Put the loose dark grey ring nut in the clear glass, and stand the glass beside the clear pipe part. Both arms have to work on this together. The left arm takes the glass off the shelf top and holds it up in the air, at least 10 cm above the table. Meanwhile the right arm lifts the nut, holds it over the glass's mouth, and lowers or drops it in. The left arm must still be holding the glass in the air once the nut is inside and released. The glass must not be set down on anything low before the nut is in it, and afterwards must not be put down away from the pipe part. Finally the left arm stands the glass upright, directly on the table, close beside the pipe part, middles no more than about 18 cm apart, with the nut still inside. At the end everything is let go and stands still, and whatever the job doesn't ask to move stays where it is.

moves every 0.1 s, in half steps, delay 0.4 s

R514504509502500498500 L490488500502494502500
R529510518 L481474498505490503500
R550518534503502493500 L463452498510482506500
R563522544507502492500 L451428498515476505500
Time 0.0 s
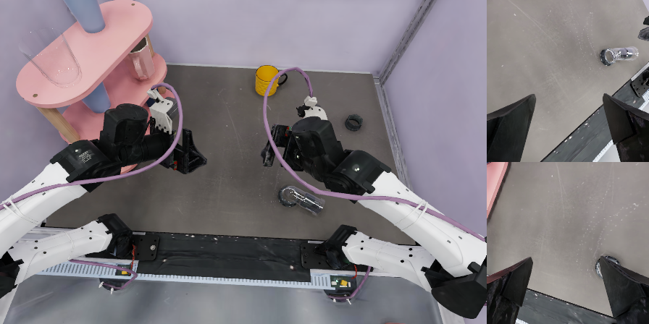C560 R523652346469559575593534512089 L469649343566552555575465444089

R562518548509498492500 L441406501519472504500
R560516550512494491500 L433404504521468504500
R559514553512492491500 L427414504518466508500
R557514557514490491500 L423424504517466511500
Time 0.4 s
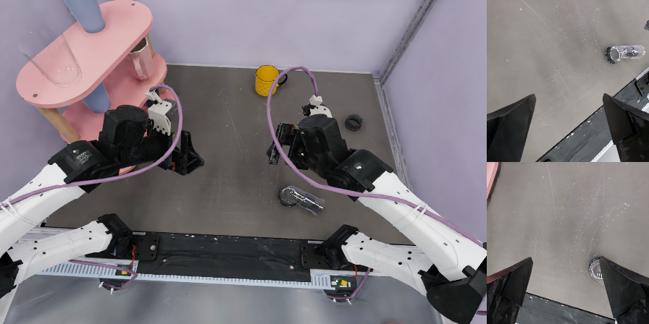C560 R529655349473561574594532508089 L466649342562554557578467447089

R538508545513490493500 L437442503512472510500
R537510547512488491500 L435442504512472508500
R542512550512490491500 L431438505514470507500
R554516558514492491500 L425428504516468509500
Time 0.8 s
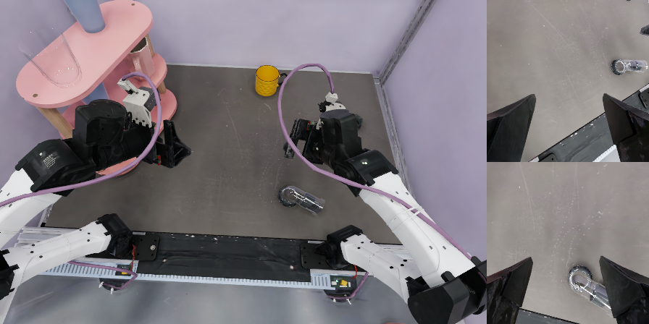C560 R541659356480562576596528503089 L458637343552550569585474455089

R547514549512494491500 L436434506515472505500
R543510548514492491500 L432436507516472507500
R546506553516490490500 L428438507514470509500
R558512561516492488500 L420430507516468509500
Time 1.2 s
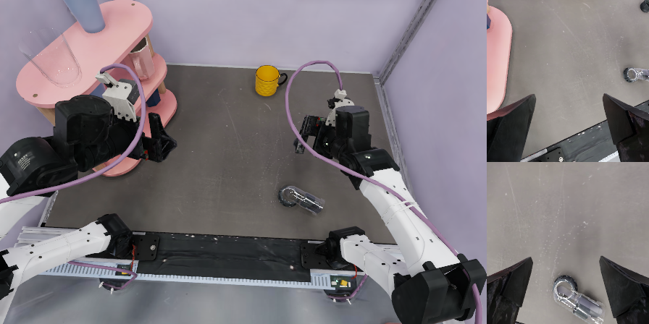C560 R549663362482561577597525503089 L450630343541548577591480464089

R550510551512494491500 L432438509516472509500
R546510549514494489500 L430440509515472511500
R548506553516492488500 L428444507513472514500
R563508562516494488500 L418432508517468513500
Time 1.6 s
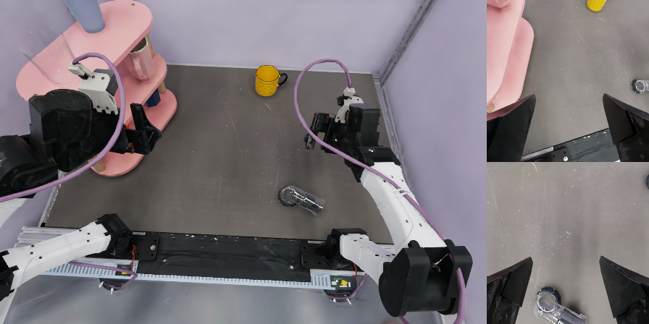C560 R558666368485560578598521502089 L442622344530544584595484474089

R554508552514496489500 L432440507515474511500
R553502554516496488500 L434446506513476514500
R554490560520494488500 L431446505513476514500
R566494570520494488500 L424440506515472513500
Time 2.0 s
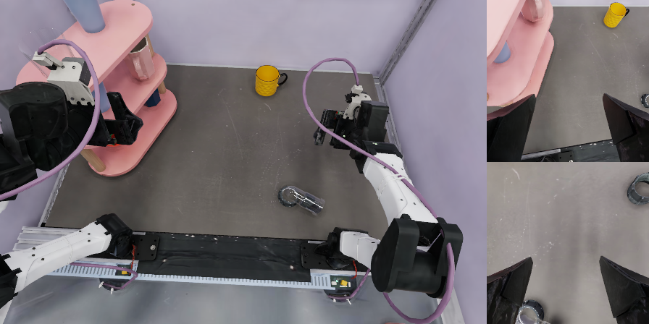C560 R567670374488560579598517501089 L433614345518539590598488486089

R558490561518496488500 L446446504513482512500
R557480565520496488500 L451446502512486510500
R558474571523494485500 L454448504515488511500
R572478578523496485500 L442444506515484511500
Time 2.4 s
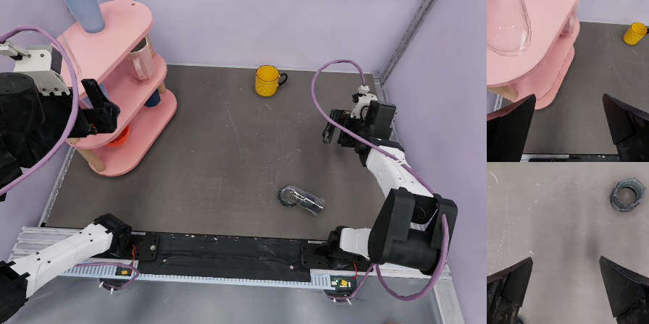C560 R576676379491560579599514500089 L422607346501533594600493502089

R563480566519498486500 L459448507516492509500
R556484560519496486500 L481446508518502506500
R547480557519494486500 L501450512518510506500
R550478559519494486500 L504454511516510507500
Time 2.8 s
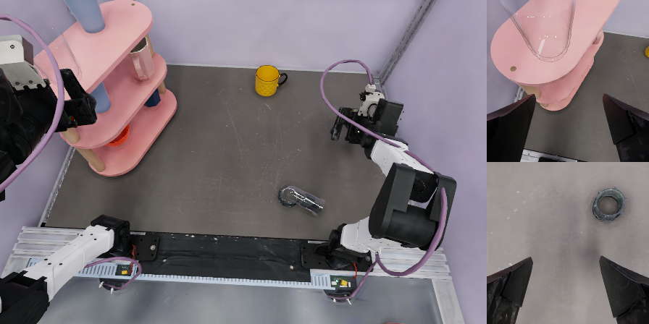C560 R585680386494559580599511499089 L411603346485530594599497517089

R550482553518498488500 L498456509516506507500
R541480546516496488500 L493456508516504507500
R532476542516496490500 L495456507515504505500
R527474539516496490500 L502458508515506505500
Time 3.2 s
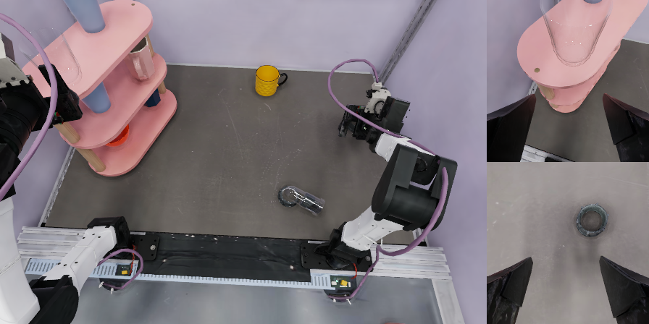C560 R593683391497558582600508498089 L405601346477528593597499524089

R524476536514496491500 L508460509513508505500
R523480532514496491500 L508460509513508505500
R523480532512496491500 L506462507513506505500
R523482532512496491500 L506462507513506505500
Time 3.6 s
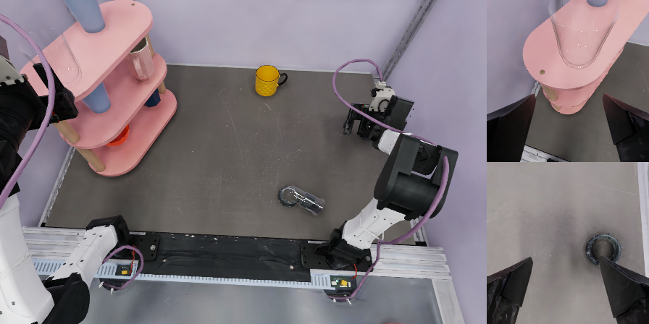C560 R598685395500557582600505497089 L403600346475527593597499526089

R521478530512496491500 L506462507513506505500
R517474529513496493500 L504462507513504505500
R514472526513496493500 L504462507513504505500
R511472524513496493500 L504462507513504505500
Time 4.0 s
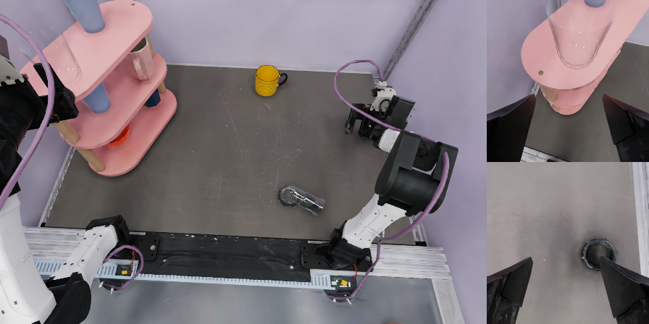C560 R600686397500556583600504497089 L403600346477527593597499525089

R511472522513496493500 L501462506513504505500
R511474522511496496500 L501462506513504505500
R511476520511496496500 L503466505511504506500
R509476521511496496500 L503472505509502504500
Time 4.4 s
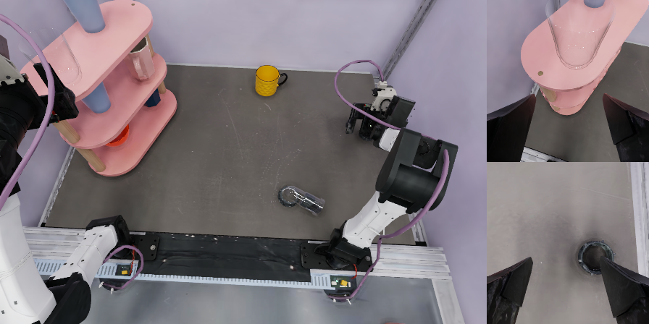C560 R601687398501555583600503497089 L403600346477527593597499524089

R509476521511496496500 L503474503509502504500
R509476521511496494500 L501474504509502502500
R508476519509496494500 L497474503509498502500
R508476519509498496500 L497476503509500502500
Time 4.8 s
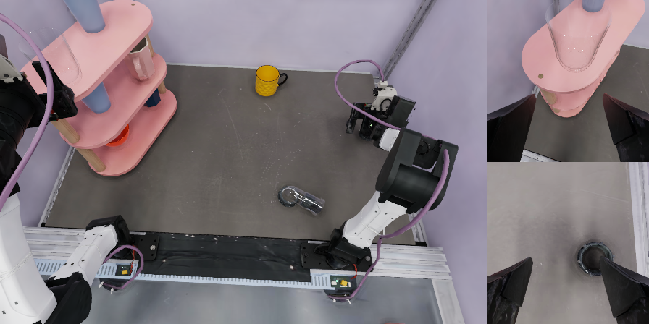C560 R601686398501555584600503497089 L403599346478525594597499523089

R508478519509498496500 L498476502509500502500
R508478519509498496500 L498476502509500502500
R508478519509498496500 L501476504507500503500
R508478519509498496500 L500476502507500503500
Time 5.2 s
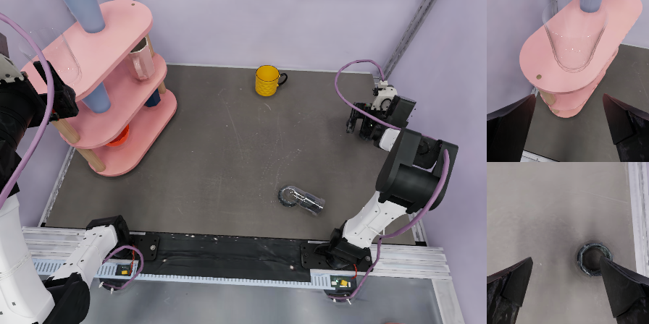C560 R601686398501555584600503497089 L404598347479525595597499522089

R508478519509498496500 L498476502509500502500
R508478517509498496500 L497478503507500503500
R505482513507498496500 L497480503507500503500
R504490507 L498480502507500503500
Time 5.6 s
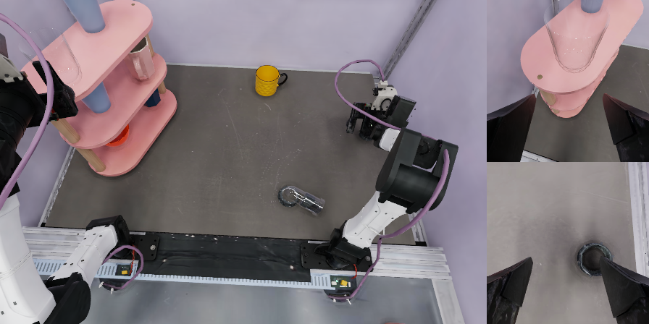C560 R601686398501554584600503497089 L404598347478524595597499522089

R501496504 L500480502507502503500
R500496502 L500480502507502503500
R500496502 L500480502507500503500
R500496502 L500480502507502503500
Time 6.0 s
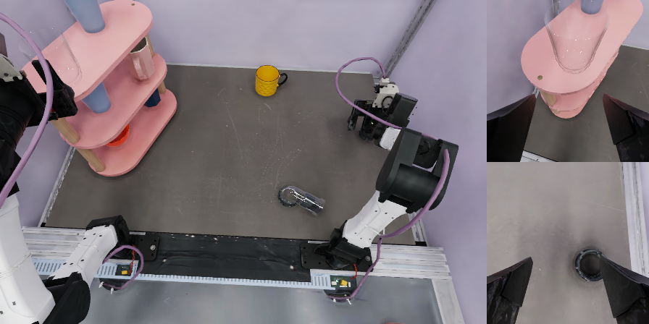C560 R602684400501552586600501498089 L404598347478524594597500523089

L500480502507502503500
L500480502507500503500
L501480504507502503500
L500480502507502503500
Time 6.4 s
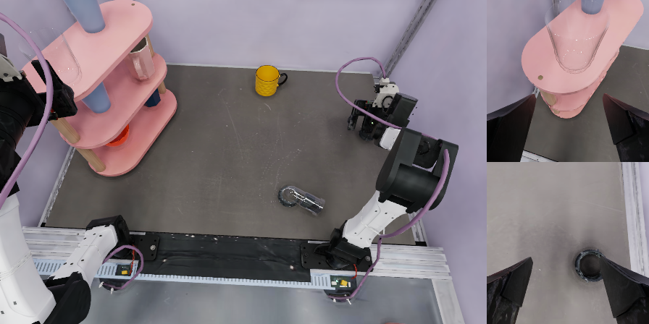C560 R602684400501551586600501498089 L403598347478524594597499523089

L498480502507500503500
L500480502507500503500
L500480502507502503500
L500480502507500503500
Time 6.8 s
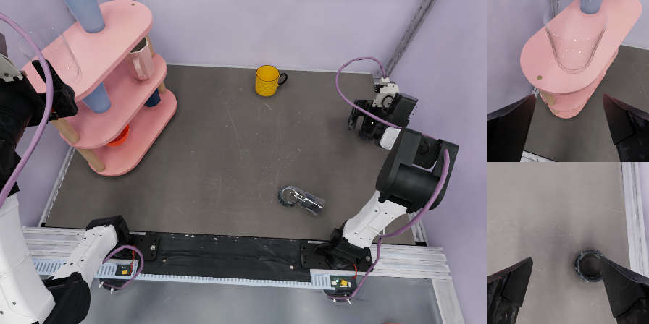C560 R602684400501551586600501498089 L404598347478524595597499523089

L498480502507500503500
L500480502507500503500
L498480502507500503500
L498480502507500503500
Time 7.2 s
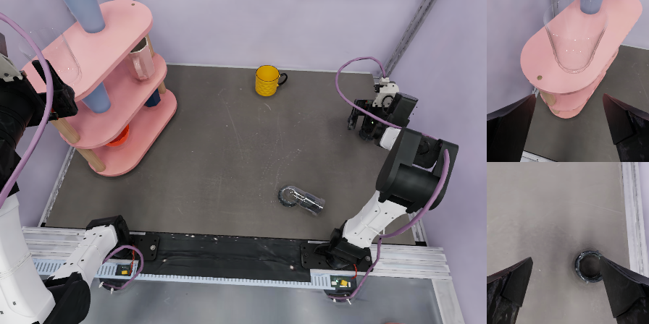C560 R602683400501551586600501498089 L404598347478524595597499523089

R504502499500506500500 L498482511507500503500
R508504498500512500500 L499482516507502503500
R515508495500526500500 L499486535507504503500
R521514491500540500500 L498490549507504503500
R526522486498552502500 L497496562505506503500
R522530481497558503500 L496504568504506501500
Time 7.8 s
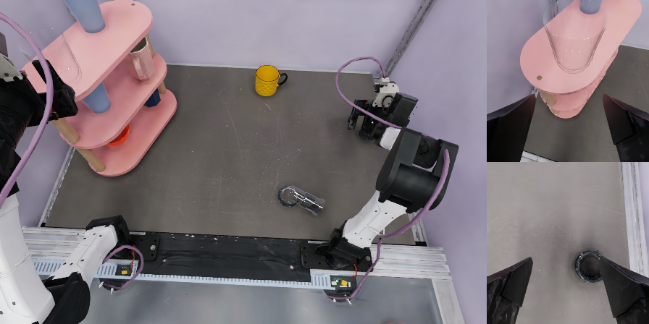C560 R602683401501551586600501498089 L404598347479524595598499522089

R524532478497562505500 L492506569
R527530476497566505500 L491506570
R531534473497568505500 L492502567507504503500
R532538470497568503500 L492500567507504503500
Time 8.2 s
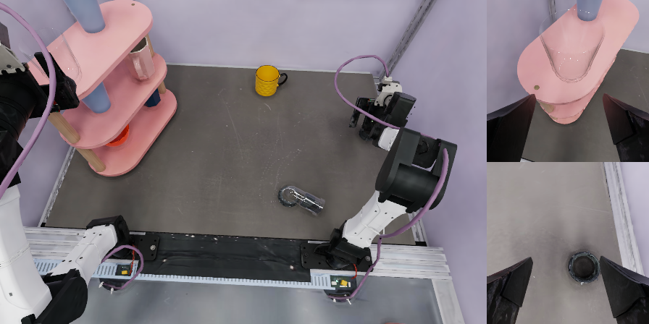C560 R606683401514549586599499485089 L404597352480523595598499521089

R532542468497566503500 L493500563507504503500
R532542470497564503500 L493496555507504503500
R530550479498552502500 L496496546507504503500
R530558487500542500500 L497498542507504503500
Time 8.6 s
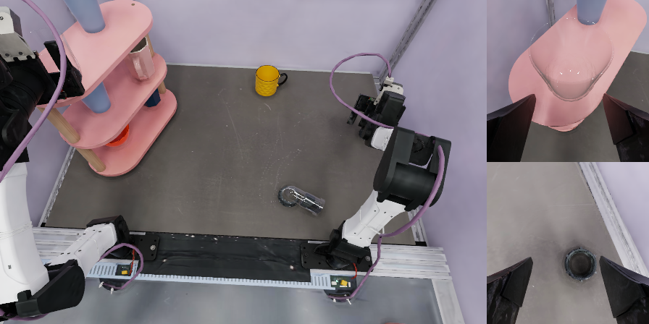C560 R608684401534549580592500461089 L402601362480525595598499521089

R525562494502530500500 L497498533505502503500
R520558500503520497500 L497498525
R513538501505516497500 L500496518
R510522500505512497500 L499496513
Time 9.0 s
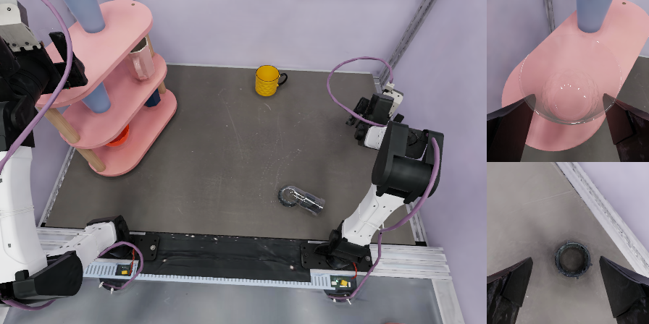C560 R611691399551552569581499441089 L401602369480524595598499521089

R507510494504512499500 L498496509
R504510489502510500500 L498498509
R503510487500510500460 L500498508502502502460
R503510487500510500460 L498498509502502502460
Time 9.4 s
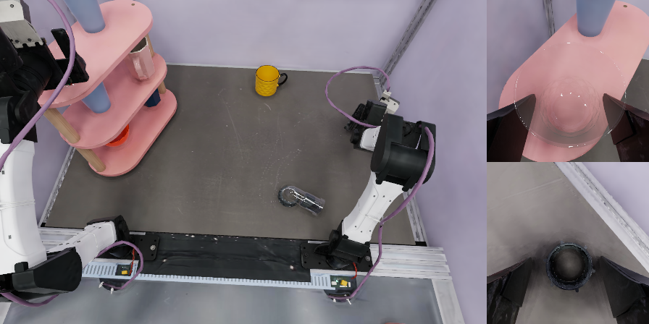C560 R614700400555552566577499437089 L400602372480524595598499521089

R501512485498510500460 L500500508502502502460
R501514485498510500460 L500500508502502502460
R501514485498510500460 L502500508502502502460
R501514485498510500460 L500500508502502502460
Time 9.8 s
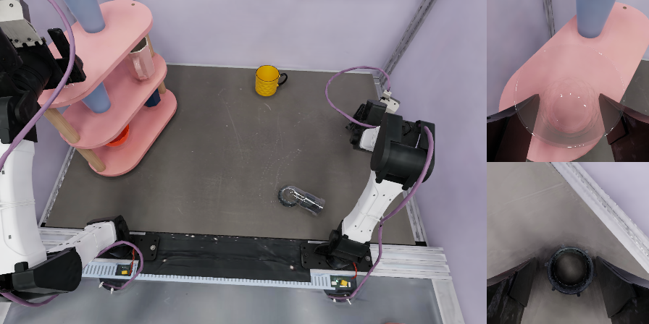C560 R614699400555551566577500436067 L400602372480523595598499520077

R498498482498510500490 L508486507
R495482478498510500490 L513472505502506502490
R478452466498500500490 L543450501502516502490
R462420455498490500490 L572430495502526502490
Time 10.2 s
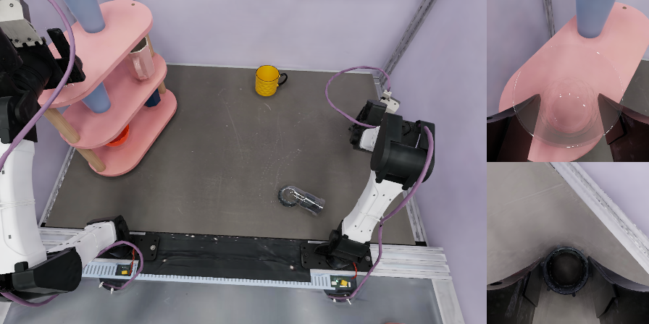C560 R614699400555550566577500436056 L400602372480523595598499520076

R446408448498480498490 L593434486504532501490
R438412450500470500490 L598452481506534501490
R436442450494464499490 L586478479502530502490
R430474442488460501490 L582498482500528502490
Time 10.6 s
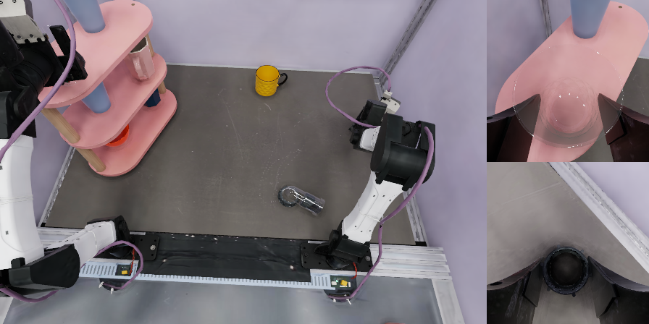C560 R614698399556551565576500435056 L403600374484525596599500516076

R428486440484458501490 L580500481504528501490
R426482442486458501490 L580502483506528499490
R425474447490458500490 L578512483506528499490
R423474445492456500490 L577512487508528498490
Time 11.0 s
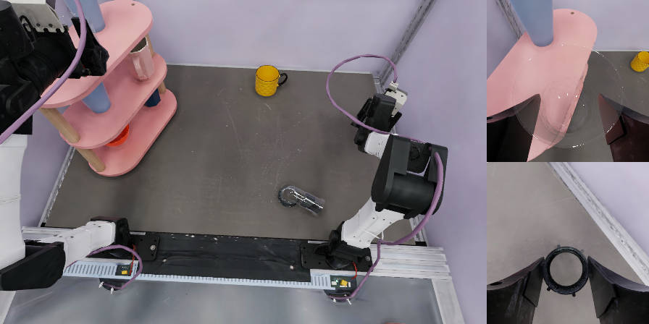C560 R608682395550546573582503442056 L418594372503524597600500497076

R422482443490456500490 L578510491512528497490
R422486441488456501490 L578508493513528495490
R422486443488456501490 L581508495515530495490
R422490441488456501490 L581504495515530493490
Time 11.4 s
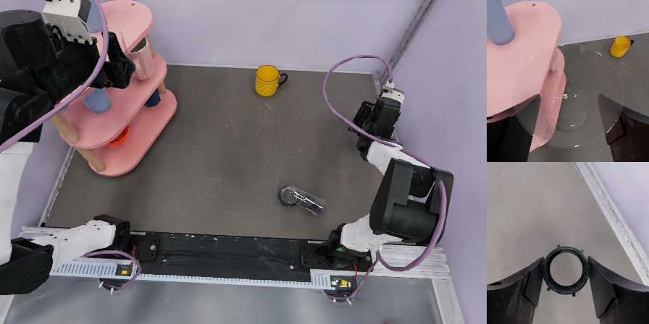C560 R599675388536547581591502459056 L434599369522528594597500477076

R421490439488456501490 L581506495517532492490
R421492439485454499490 L583506494516534490490
R421494439486454501490 L587508493516536490490
R421492439486454501490 L588508491516538490490
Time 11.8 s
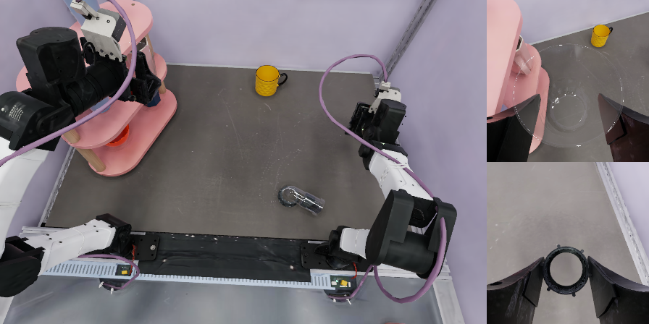C560 R591667382521546586597501475056 L447607367536530588592500462076

R424482443488454501490 L590506491516540490490
R425472445492456500490 L590510493516540490490
R425462447494454499490 L592514492514542489490
R427460446496454499490 L597522495514542491490
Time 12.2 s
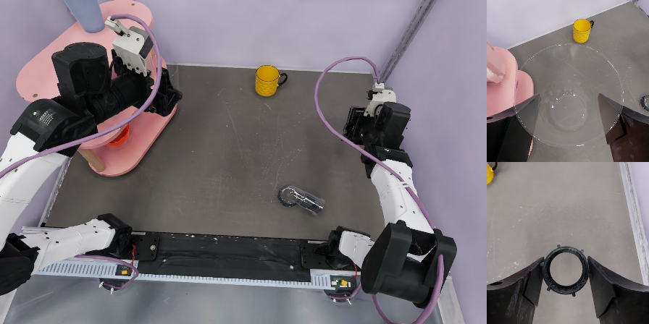C560 R582662375506547588600500493056 L458615366549531582586500449076

R428462444494454501490 L597526495512542491490
R428464444494454501490 L597526493512544491490
R426466440492454502490 L596522491512544489490
R426466440492454502490 L594520490514544489490
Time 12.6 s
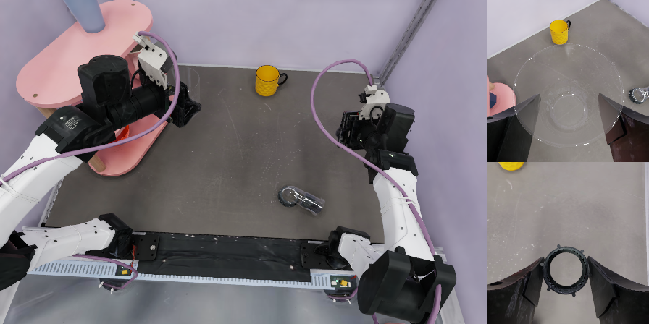C560 R574657369490548587599500512056 L469621364563529572576499435076

R427466438492454502490 L596522487514544489490
R429464436494454501490 L596524487512544489490
R431466435494454501490 L594522488512544487490
R428466434492454502490 L594524488512544487490
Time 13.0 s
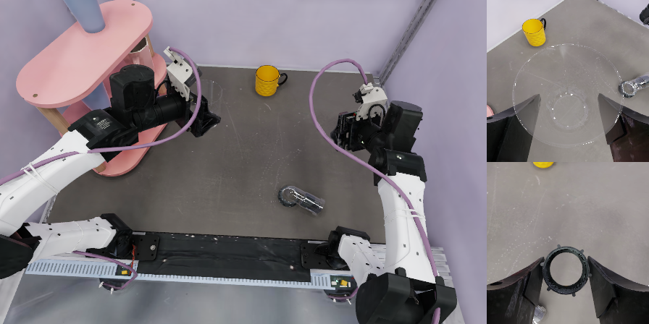C560 R566650363475548584596499529056 L481630363575529560563497423076

R428466434492454502490 L593526484512546487490
R428468434492454502490 L592524482512546487490
R429474438492456502490 L592524480512546487490
R428478444490456502490 L591524478512546487490
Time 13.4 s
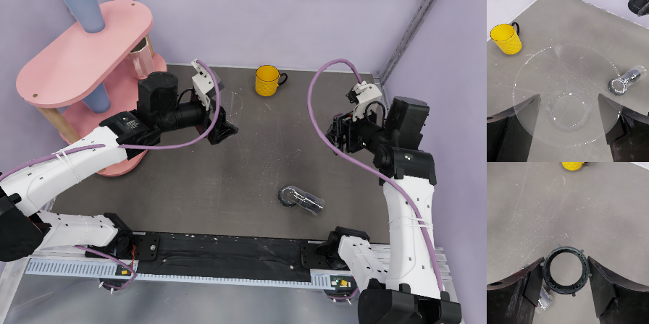C560 R558642357460548578589498546056 L493639363584529545549496413076

R430482450490458502490 L589522479514546487490
R449490462490468502490 L566500484514536487490
R463498471490478502490 L563486486515534484490
R473506477490484502490 L559470489517530482490
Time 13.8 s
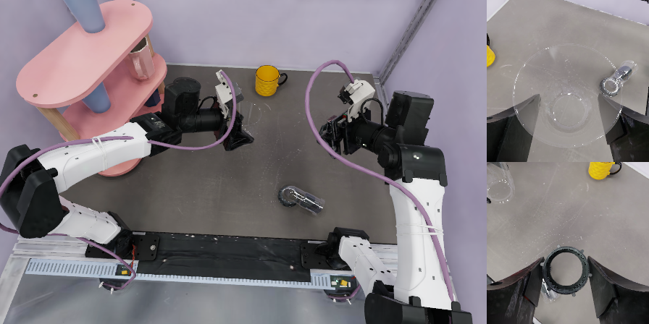C560 R550635350447548570578497562056 L505649362591529529532494405076

R473506479492484502490 L564466492516532480490
R475502481494486501490 L559472491515530483490
R480500484494488501490 L551474491513526485490
R483500485494490501490 L541468491514522487490
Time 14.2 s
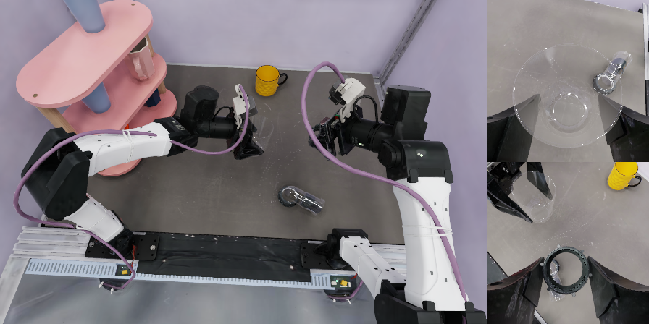C560 R543631347438548562570497572056 L513658360594530515519492402076

R486502485494492501490 L539464492513520485490
R490504484494492501490 L535462492511518485490
R492504483494494501490 L533468493512518487490
R493504485494494501490 L533472493510518488490
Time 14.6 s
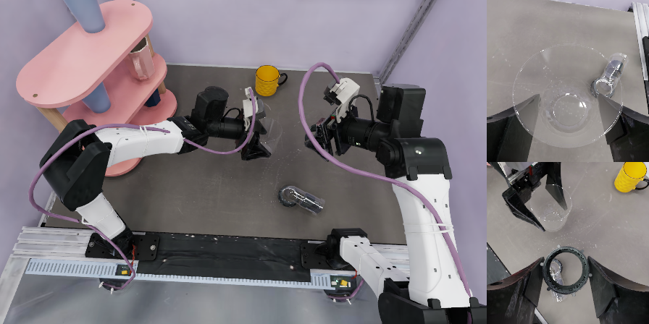C560 R541631347436549559567498575056 L519662359596528507509493401076

R493504485496494501490 L533472493510518488490
R493504485496494501490 L529470494510516488490
R492504483496494501490 L523466495510514488490
R492504483496494501490 L521462493510512488490
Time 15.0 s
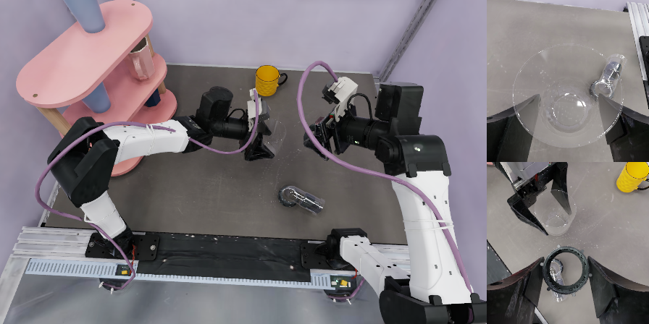C560 R540631347435549558566499575056 L521662359596527503505494400076

R492504483496494501490 L519458494510510488490
R493504485496494501490 L520460496510510488490
R493504485496494501490 L518460496510510488490
R493502485496494501490 L518460496510510488490
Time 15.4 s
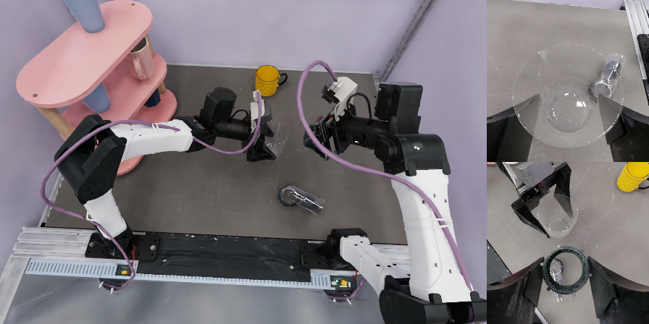C560 R540632347435550558566499575056 L523664359596527500502493400076

R493502485496494501490 L518462496510510488490
R493502485497494503490 L518462496510510490490
R493502487497494503490 L518462496510510490490
R493502487497494503490 L518462496510508490490
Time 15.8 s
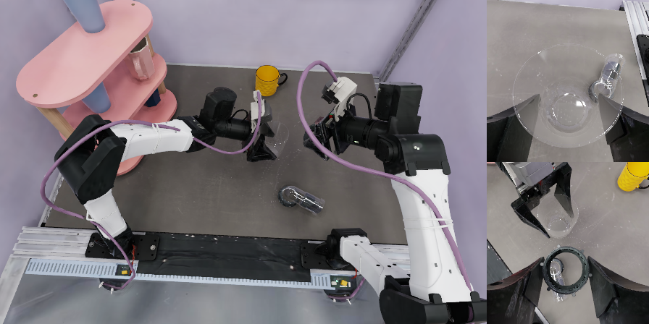C560 R540632347435550557566499575056 L523664358596527500501493400076

R493502487498494502490 L516464497508508490490
R493502487 L515466495508508490490
R493502487 L515466495508508490490
R494502489 L515466495508508490490
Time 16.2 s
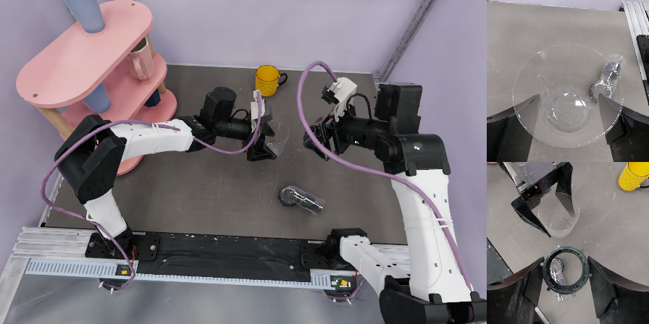C560 R540632347435550557566499576056 L523663359596526499501494400076

R494502489 L515468495508508490490
R494502489 L515466495508508490490
R494502489 L514468497508508490490
R494502489 L512470497506508490490
R494502489 L512472497507506492490
R496502491 L512472499507506492490
R498504492 L510472500507506492490
R499504494 L510474500507506492490
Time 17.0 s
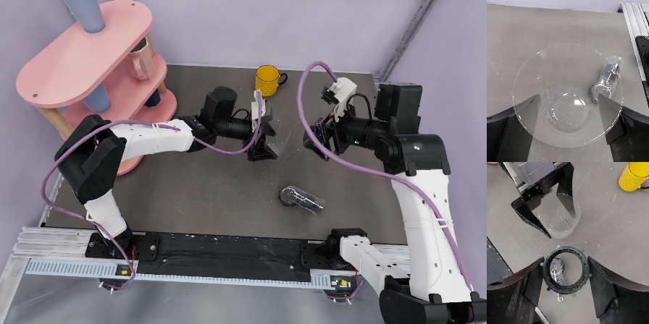C560 R540632346434550557565500576056 L524662358597526499500495400076

R499504496 L510476498507506492490
R499504496 L510478498505506493490
R499504496 L510478498505506493490
R489506504498496498490 L510478498505506493490
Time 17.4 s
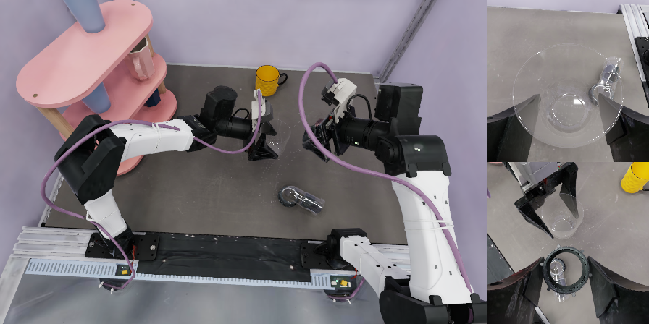C560 R539632346433549556564500577056 L524662358597525499500495400076

R478508513498490498490 L510478498505506493490
R456512532498480498490 L510478498505506493490
R442512552498472498490 L508478500505504493490
R452508551500478500490 L506484501505504495490
R447504557504476501490 L504492499
R442500555509474502490
R447486540513476503490
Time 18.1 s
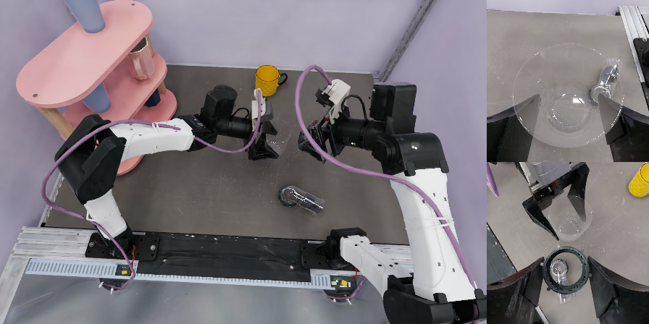C560 R535632346429550550558501581056 L525660358597523497498496400076

R443490547511474504490
R443500549509474502490
R448506542509476502490
R458516534507482503490
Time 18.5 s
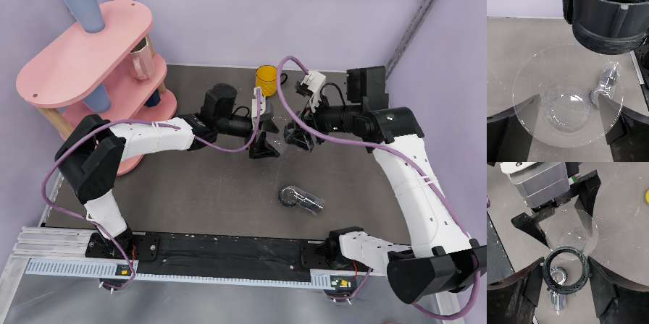C560 R527636353424553538548504588056 L525659358598522496497498400076

R475516518507490503490
R484512510507494503490
R487514505505496503490
R492516502
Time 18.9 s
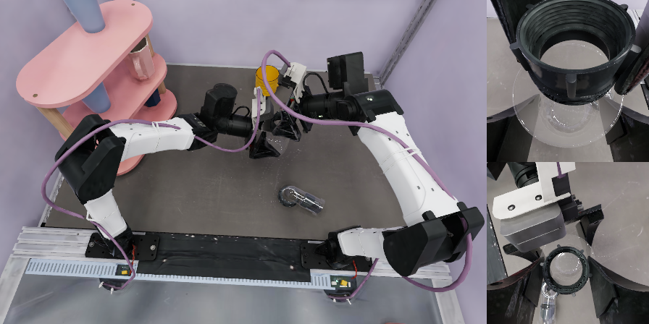C560 R520638360420552530537503593056 L525659358598522496497498400076

R494512501500498500517
R494508499500498500517
R496508499498498500516
R496506499
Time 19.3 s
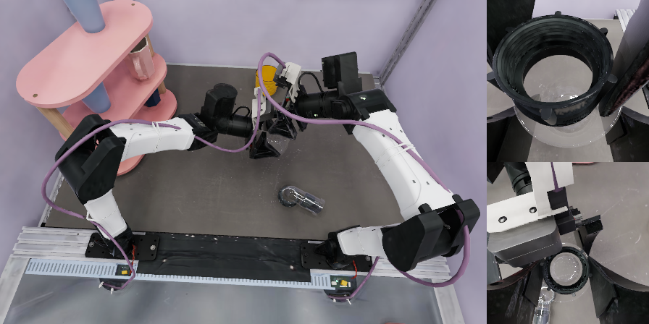C560 R518639361419551530535501594056 L525659358598522496496498400076

R496506499
R496506499
R496506499
R513504493
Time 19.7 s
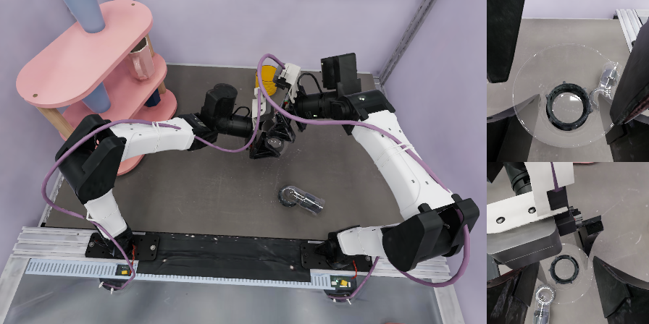C560 R518639362419551529534501594071 L525659358598522496496498400076

R528500488
R557496478498502500518
R579492467498506500518
R579486460500506500513
R578486452498514500500 L498508500
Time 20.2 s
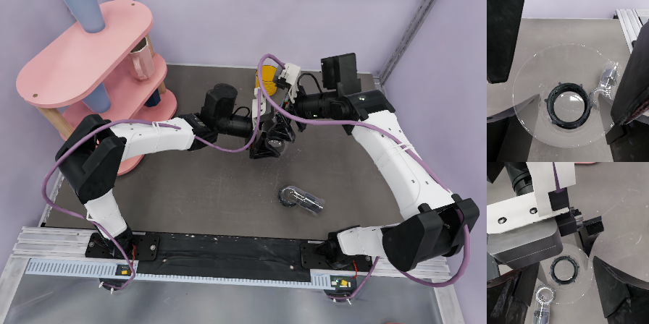C560 R518639361419550529534500594071 L525659358598522496496498400076

R577490449496524501500 L498516500
R557498459494522501500 L498516500
R555504459492528502500 L498546500498500502490
R552508464488530503500 L498576500499502504490
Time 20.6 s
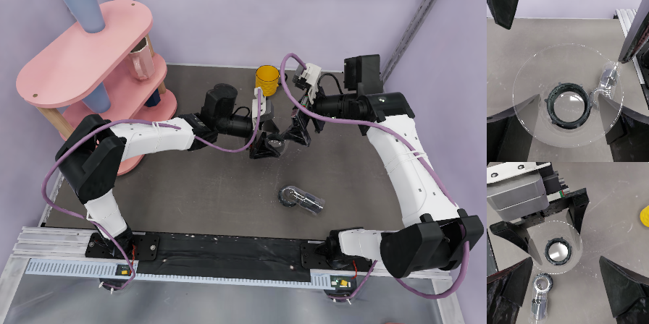C560 R529637360420550534539499592089 L525659358598522496496498400076

R549516471486530503500 L498582498
R542516477486528503500 L492602493497504507490
R528518480486522503500 L490606492499504506490
R525520482484520503500 L490602492501506504490
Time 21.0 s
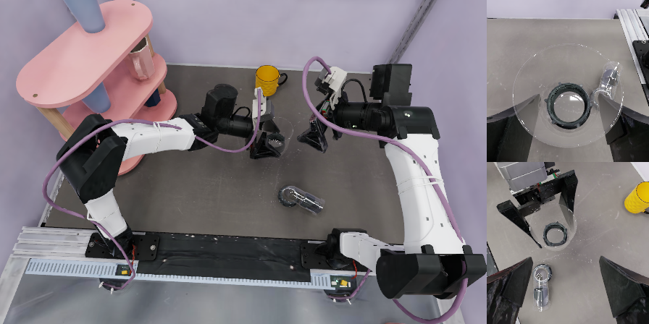C560 R539633355425548546550495587089 L526660358598521496496499400076

R522522487484516501500 L490602492503506503490
R516522490484512501500 L490596492
R510522492486510501500 L488582492
R509520494488508501500 L488560492
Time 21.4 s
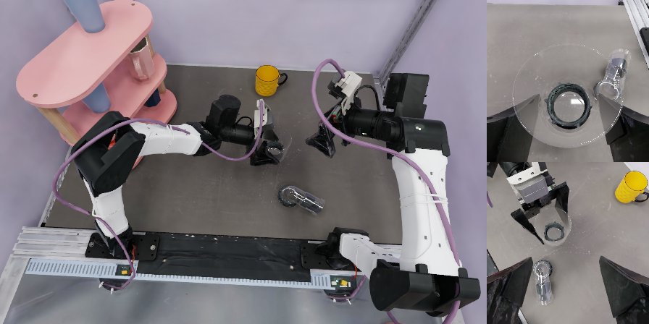C560 R544632352430547553558495581089 L526672359597525495496497400076

R509520494488508501500 L488548490
R509520494488508501500 L488540492
R509520494488508501500 L488540490
R509520496488508501500 L485542489
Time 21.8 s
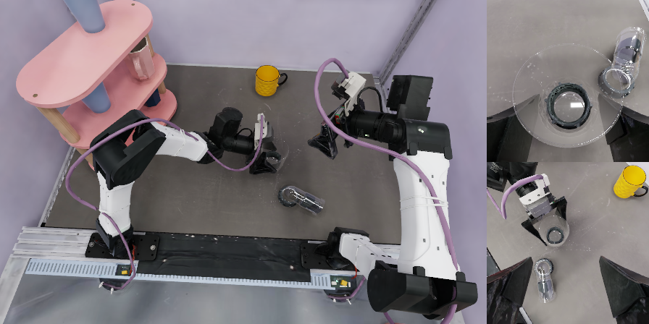C560 R545632352431547555560496580089 L526686359596527494494497400076

R509520496488508501500 L485542487
R507518496490508500500 L485536489
R505518497490508500500 L485534489
R505518497490508500500 L483536487
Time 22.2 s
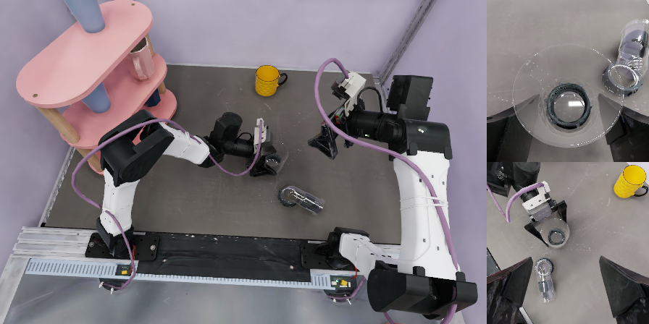C560 R545632352431547554560497580089 L527690359597525494494499400076

R505516497492506500500 L483538487
R506514499492506500500 L483534485497504503490
R506514499492506500500 L481534486495502505490
R505514497494506499500 L479534486493502508490
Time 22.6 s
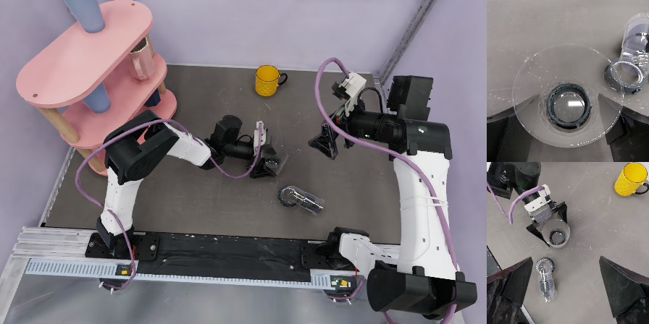C560 R546633351431548554561498579089 L527692359597525494494500400076

R505514497494506499500 L479534486493502508490
R505514497494506499500 L479536486493502508490
R506512499494506499500 L479536486493500508490
R506512499494506499500 L479536486491500508490
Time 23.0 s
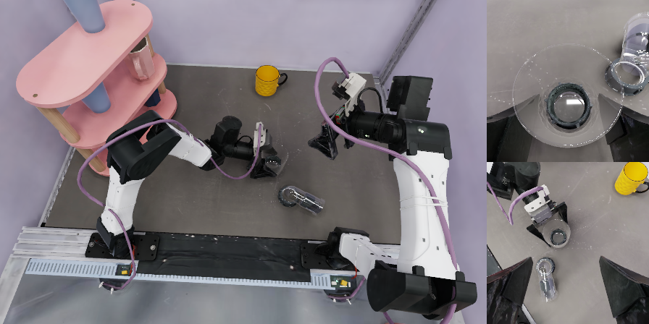C560 R546633351431548554561498579089 L528693359597523494493501400076

R506510499494504499500 L479536486491500508490
R504508499494504499500 L479536486491500508490
R504508499494504499500 L479534486491500508490
R504508499496504499500 L479536486491500508490
R504508499 L479534486491500508490
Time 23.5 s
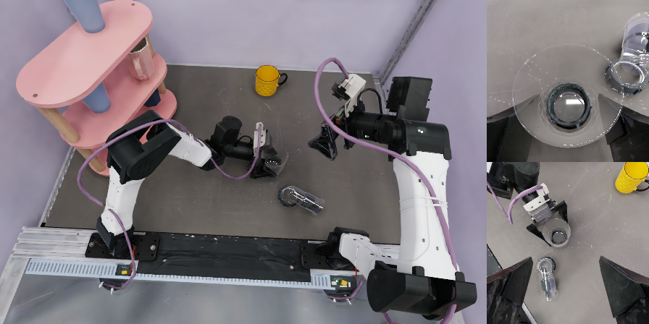C560 R546634351432549555562499578089 L528693359597523493493501400076

R504508499 L481534486491500508490
R504508499 L481534486491500508490
R504508499 L481534486491500508490
R504508499 L479536488491500508490
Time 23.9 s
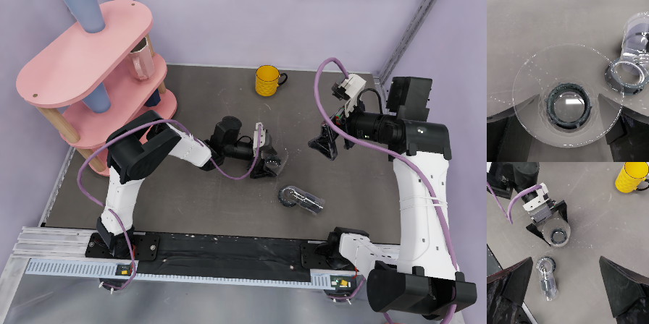C560 R546634351432549555562499578089 L527693359597523493493502400076

R502506500 L481534488491500508490
R502504500 L481534488491500508490
L481534486491500508490
L481536488491500508490
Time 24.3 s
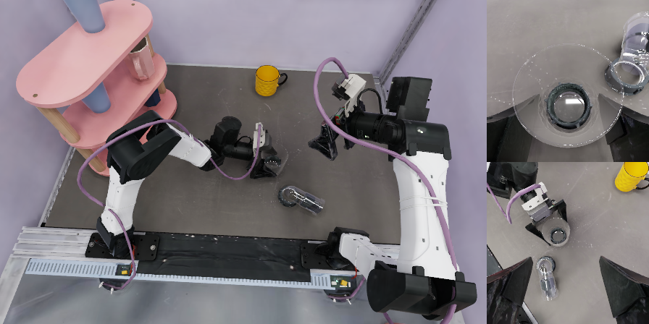C560 R546634351432549555563499578089 L527693359597523494493502400076

L481536488491500508490
L481536488491500508490
L481534488491500508490
L481534488491500508490
L481536488491500508490
L486524491491500508515
L493512495491500508515
L493512495491500508514
L491512496491500508500
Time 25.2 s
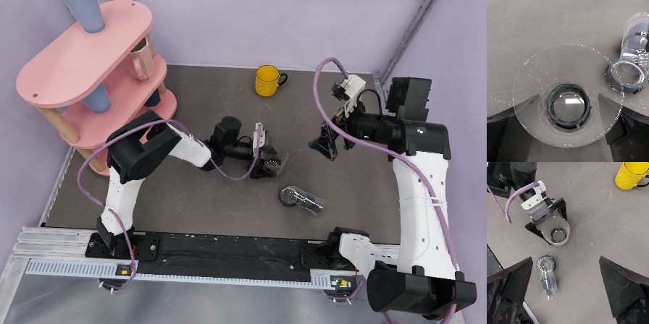C560 R546635351433550555563500577089 L527693359597523493493502400076

L484506499493500508500
L475500499493500506500
L453488502495500505500
L433476502
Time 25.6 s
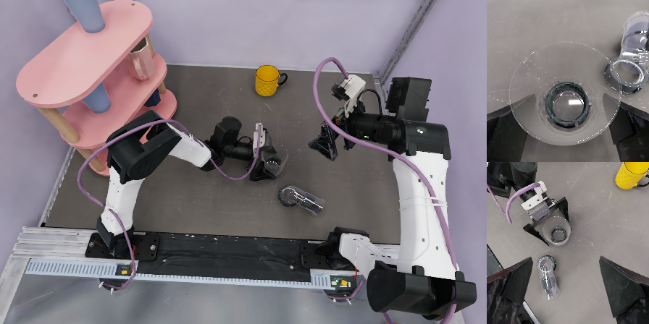C560 R546635351433550555563500577089 L527693359597524493493501400089

L411454503
L402432501
L411408495
L418400489497504503500
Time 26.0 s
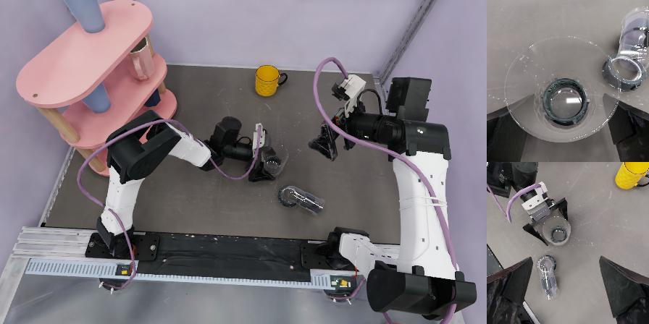C560 R546635351433550555563500577089 L525694359597525492492499400089

L433424482493504506500
L444452477490504508500
L460486478488504509500
L473504479488504509500
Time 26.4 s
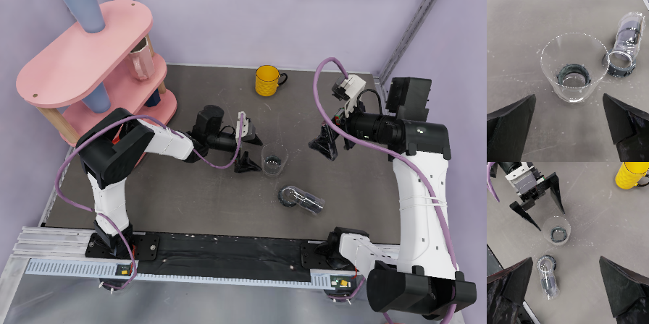C560 R546635351433550555563500577089 L514682362597523495494502400089

L481504486489502506500
L483498489493502504500
L484496493
L486494493
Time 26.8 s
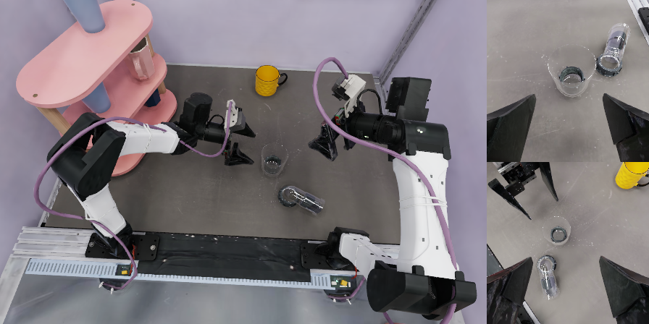C560 R546635351433550555563500577089 L508673362597524493493501400089

L487494495
L487494495
L487494495
L487494495
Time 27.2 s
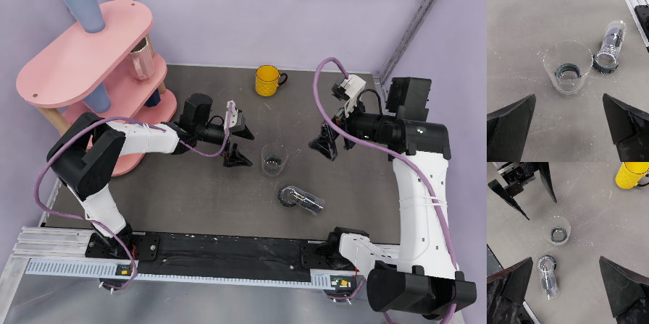C560 R546635351433550555563500577089 L507674361597525492492499400089

L487494495
L489494494
L493492495
L497494495
L497498495
L497500497
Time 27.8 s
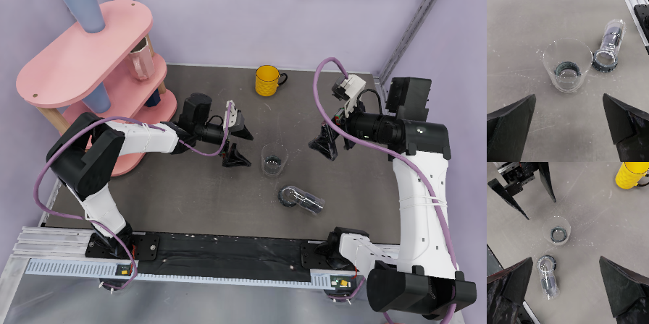C560 R546635351433550555563500577089 L507675361596525492492498400089

L497498497
hold
hold
hold
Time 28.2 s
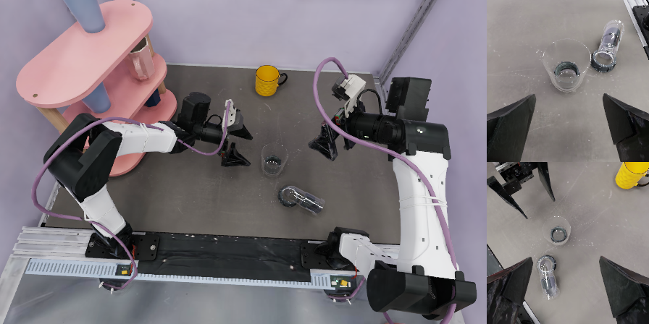C560 R546635351433550555563500577089 L506674360596525492492497400089

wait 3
L500504498
L500506498
L500506498
L500506498
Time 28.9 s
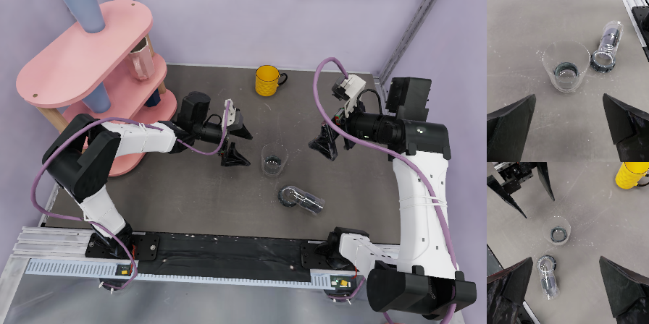C560 R546635351433550555563500577089 L506673360596525492492498400089

L500506498
L500506498
L500506498
L500506498
L500506498
L500506498
L500506498
L500504500
hold
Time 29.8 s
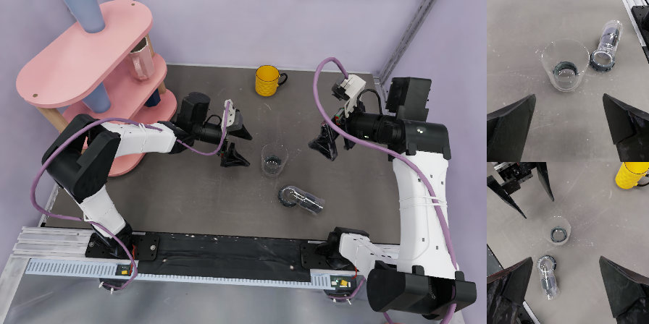C560 R546635351433550555563500577089 L506673360596525491492497400089

done
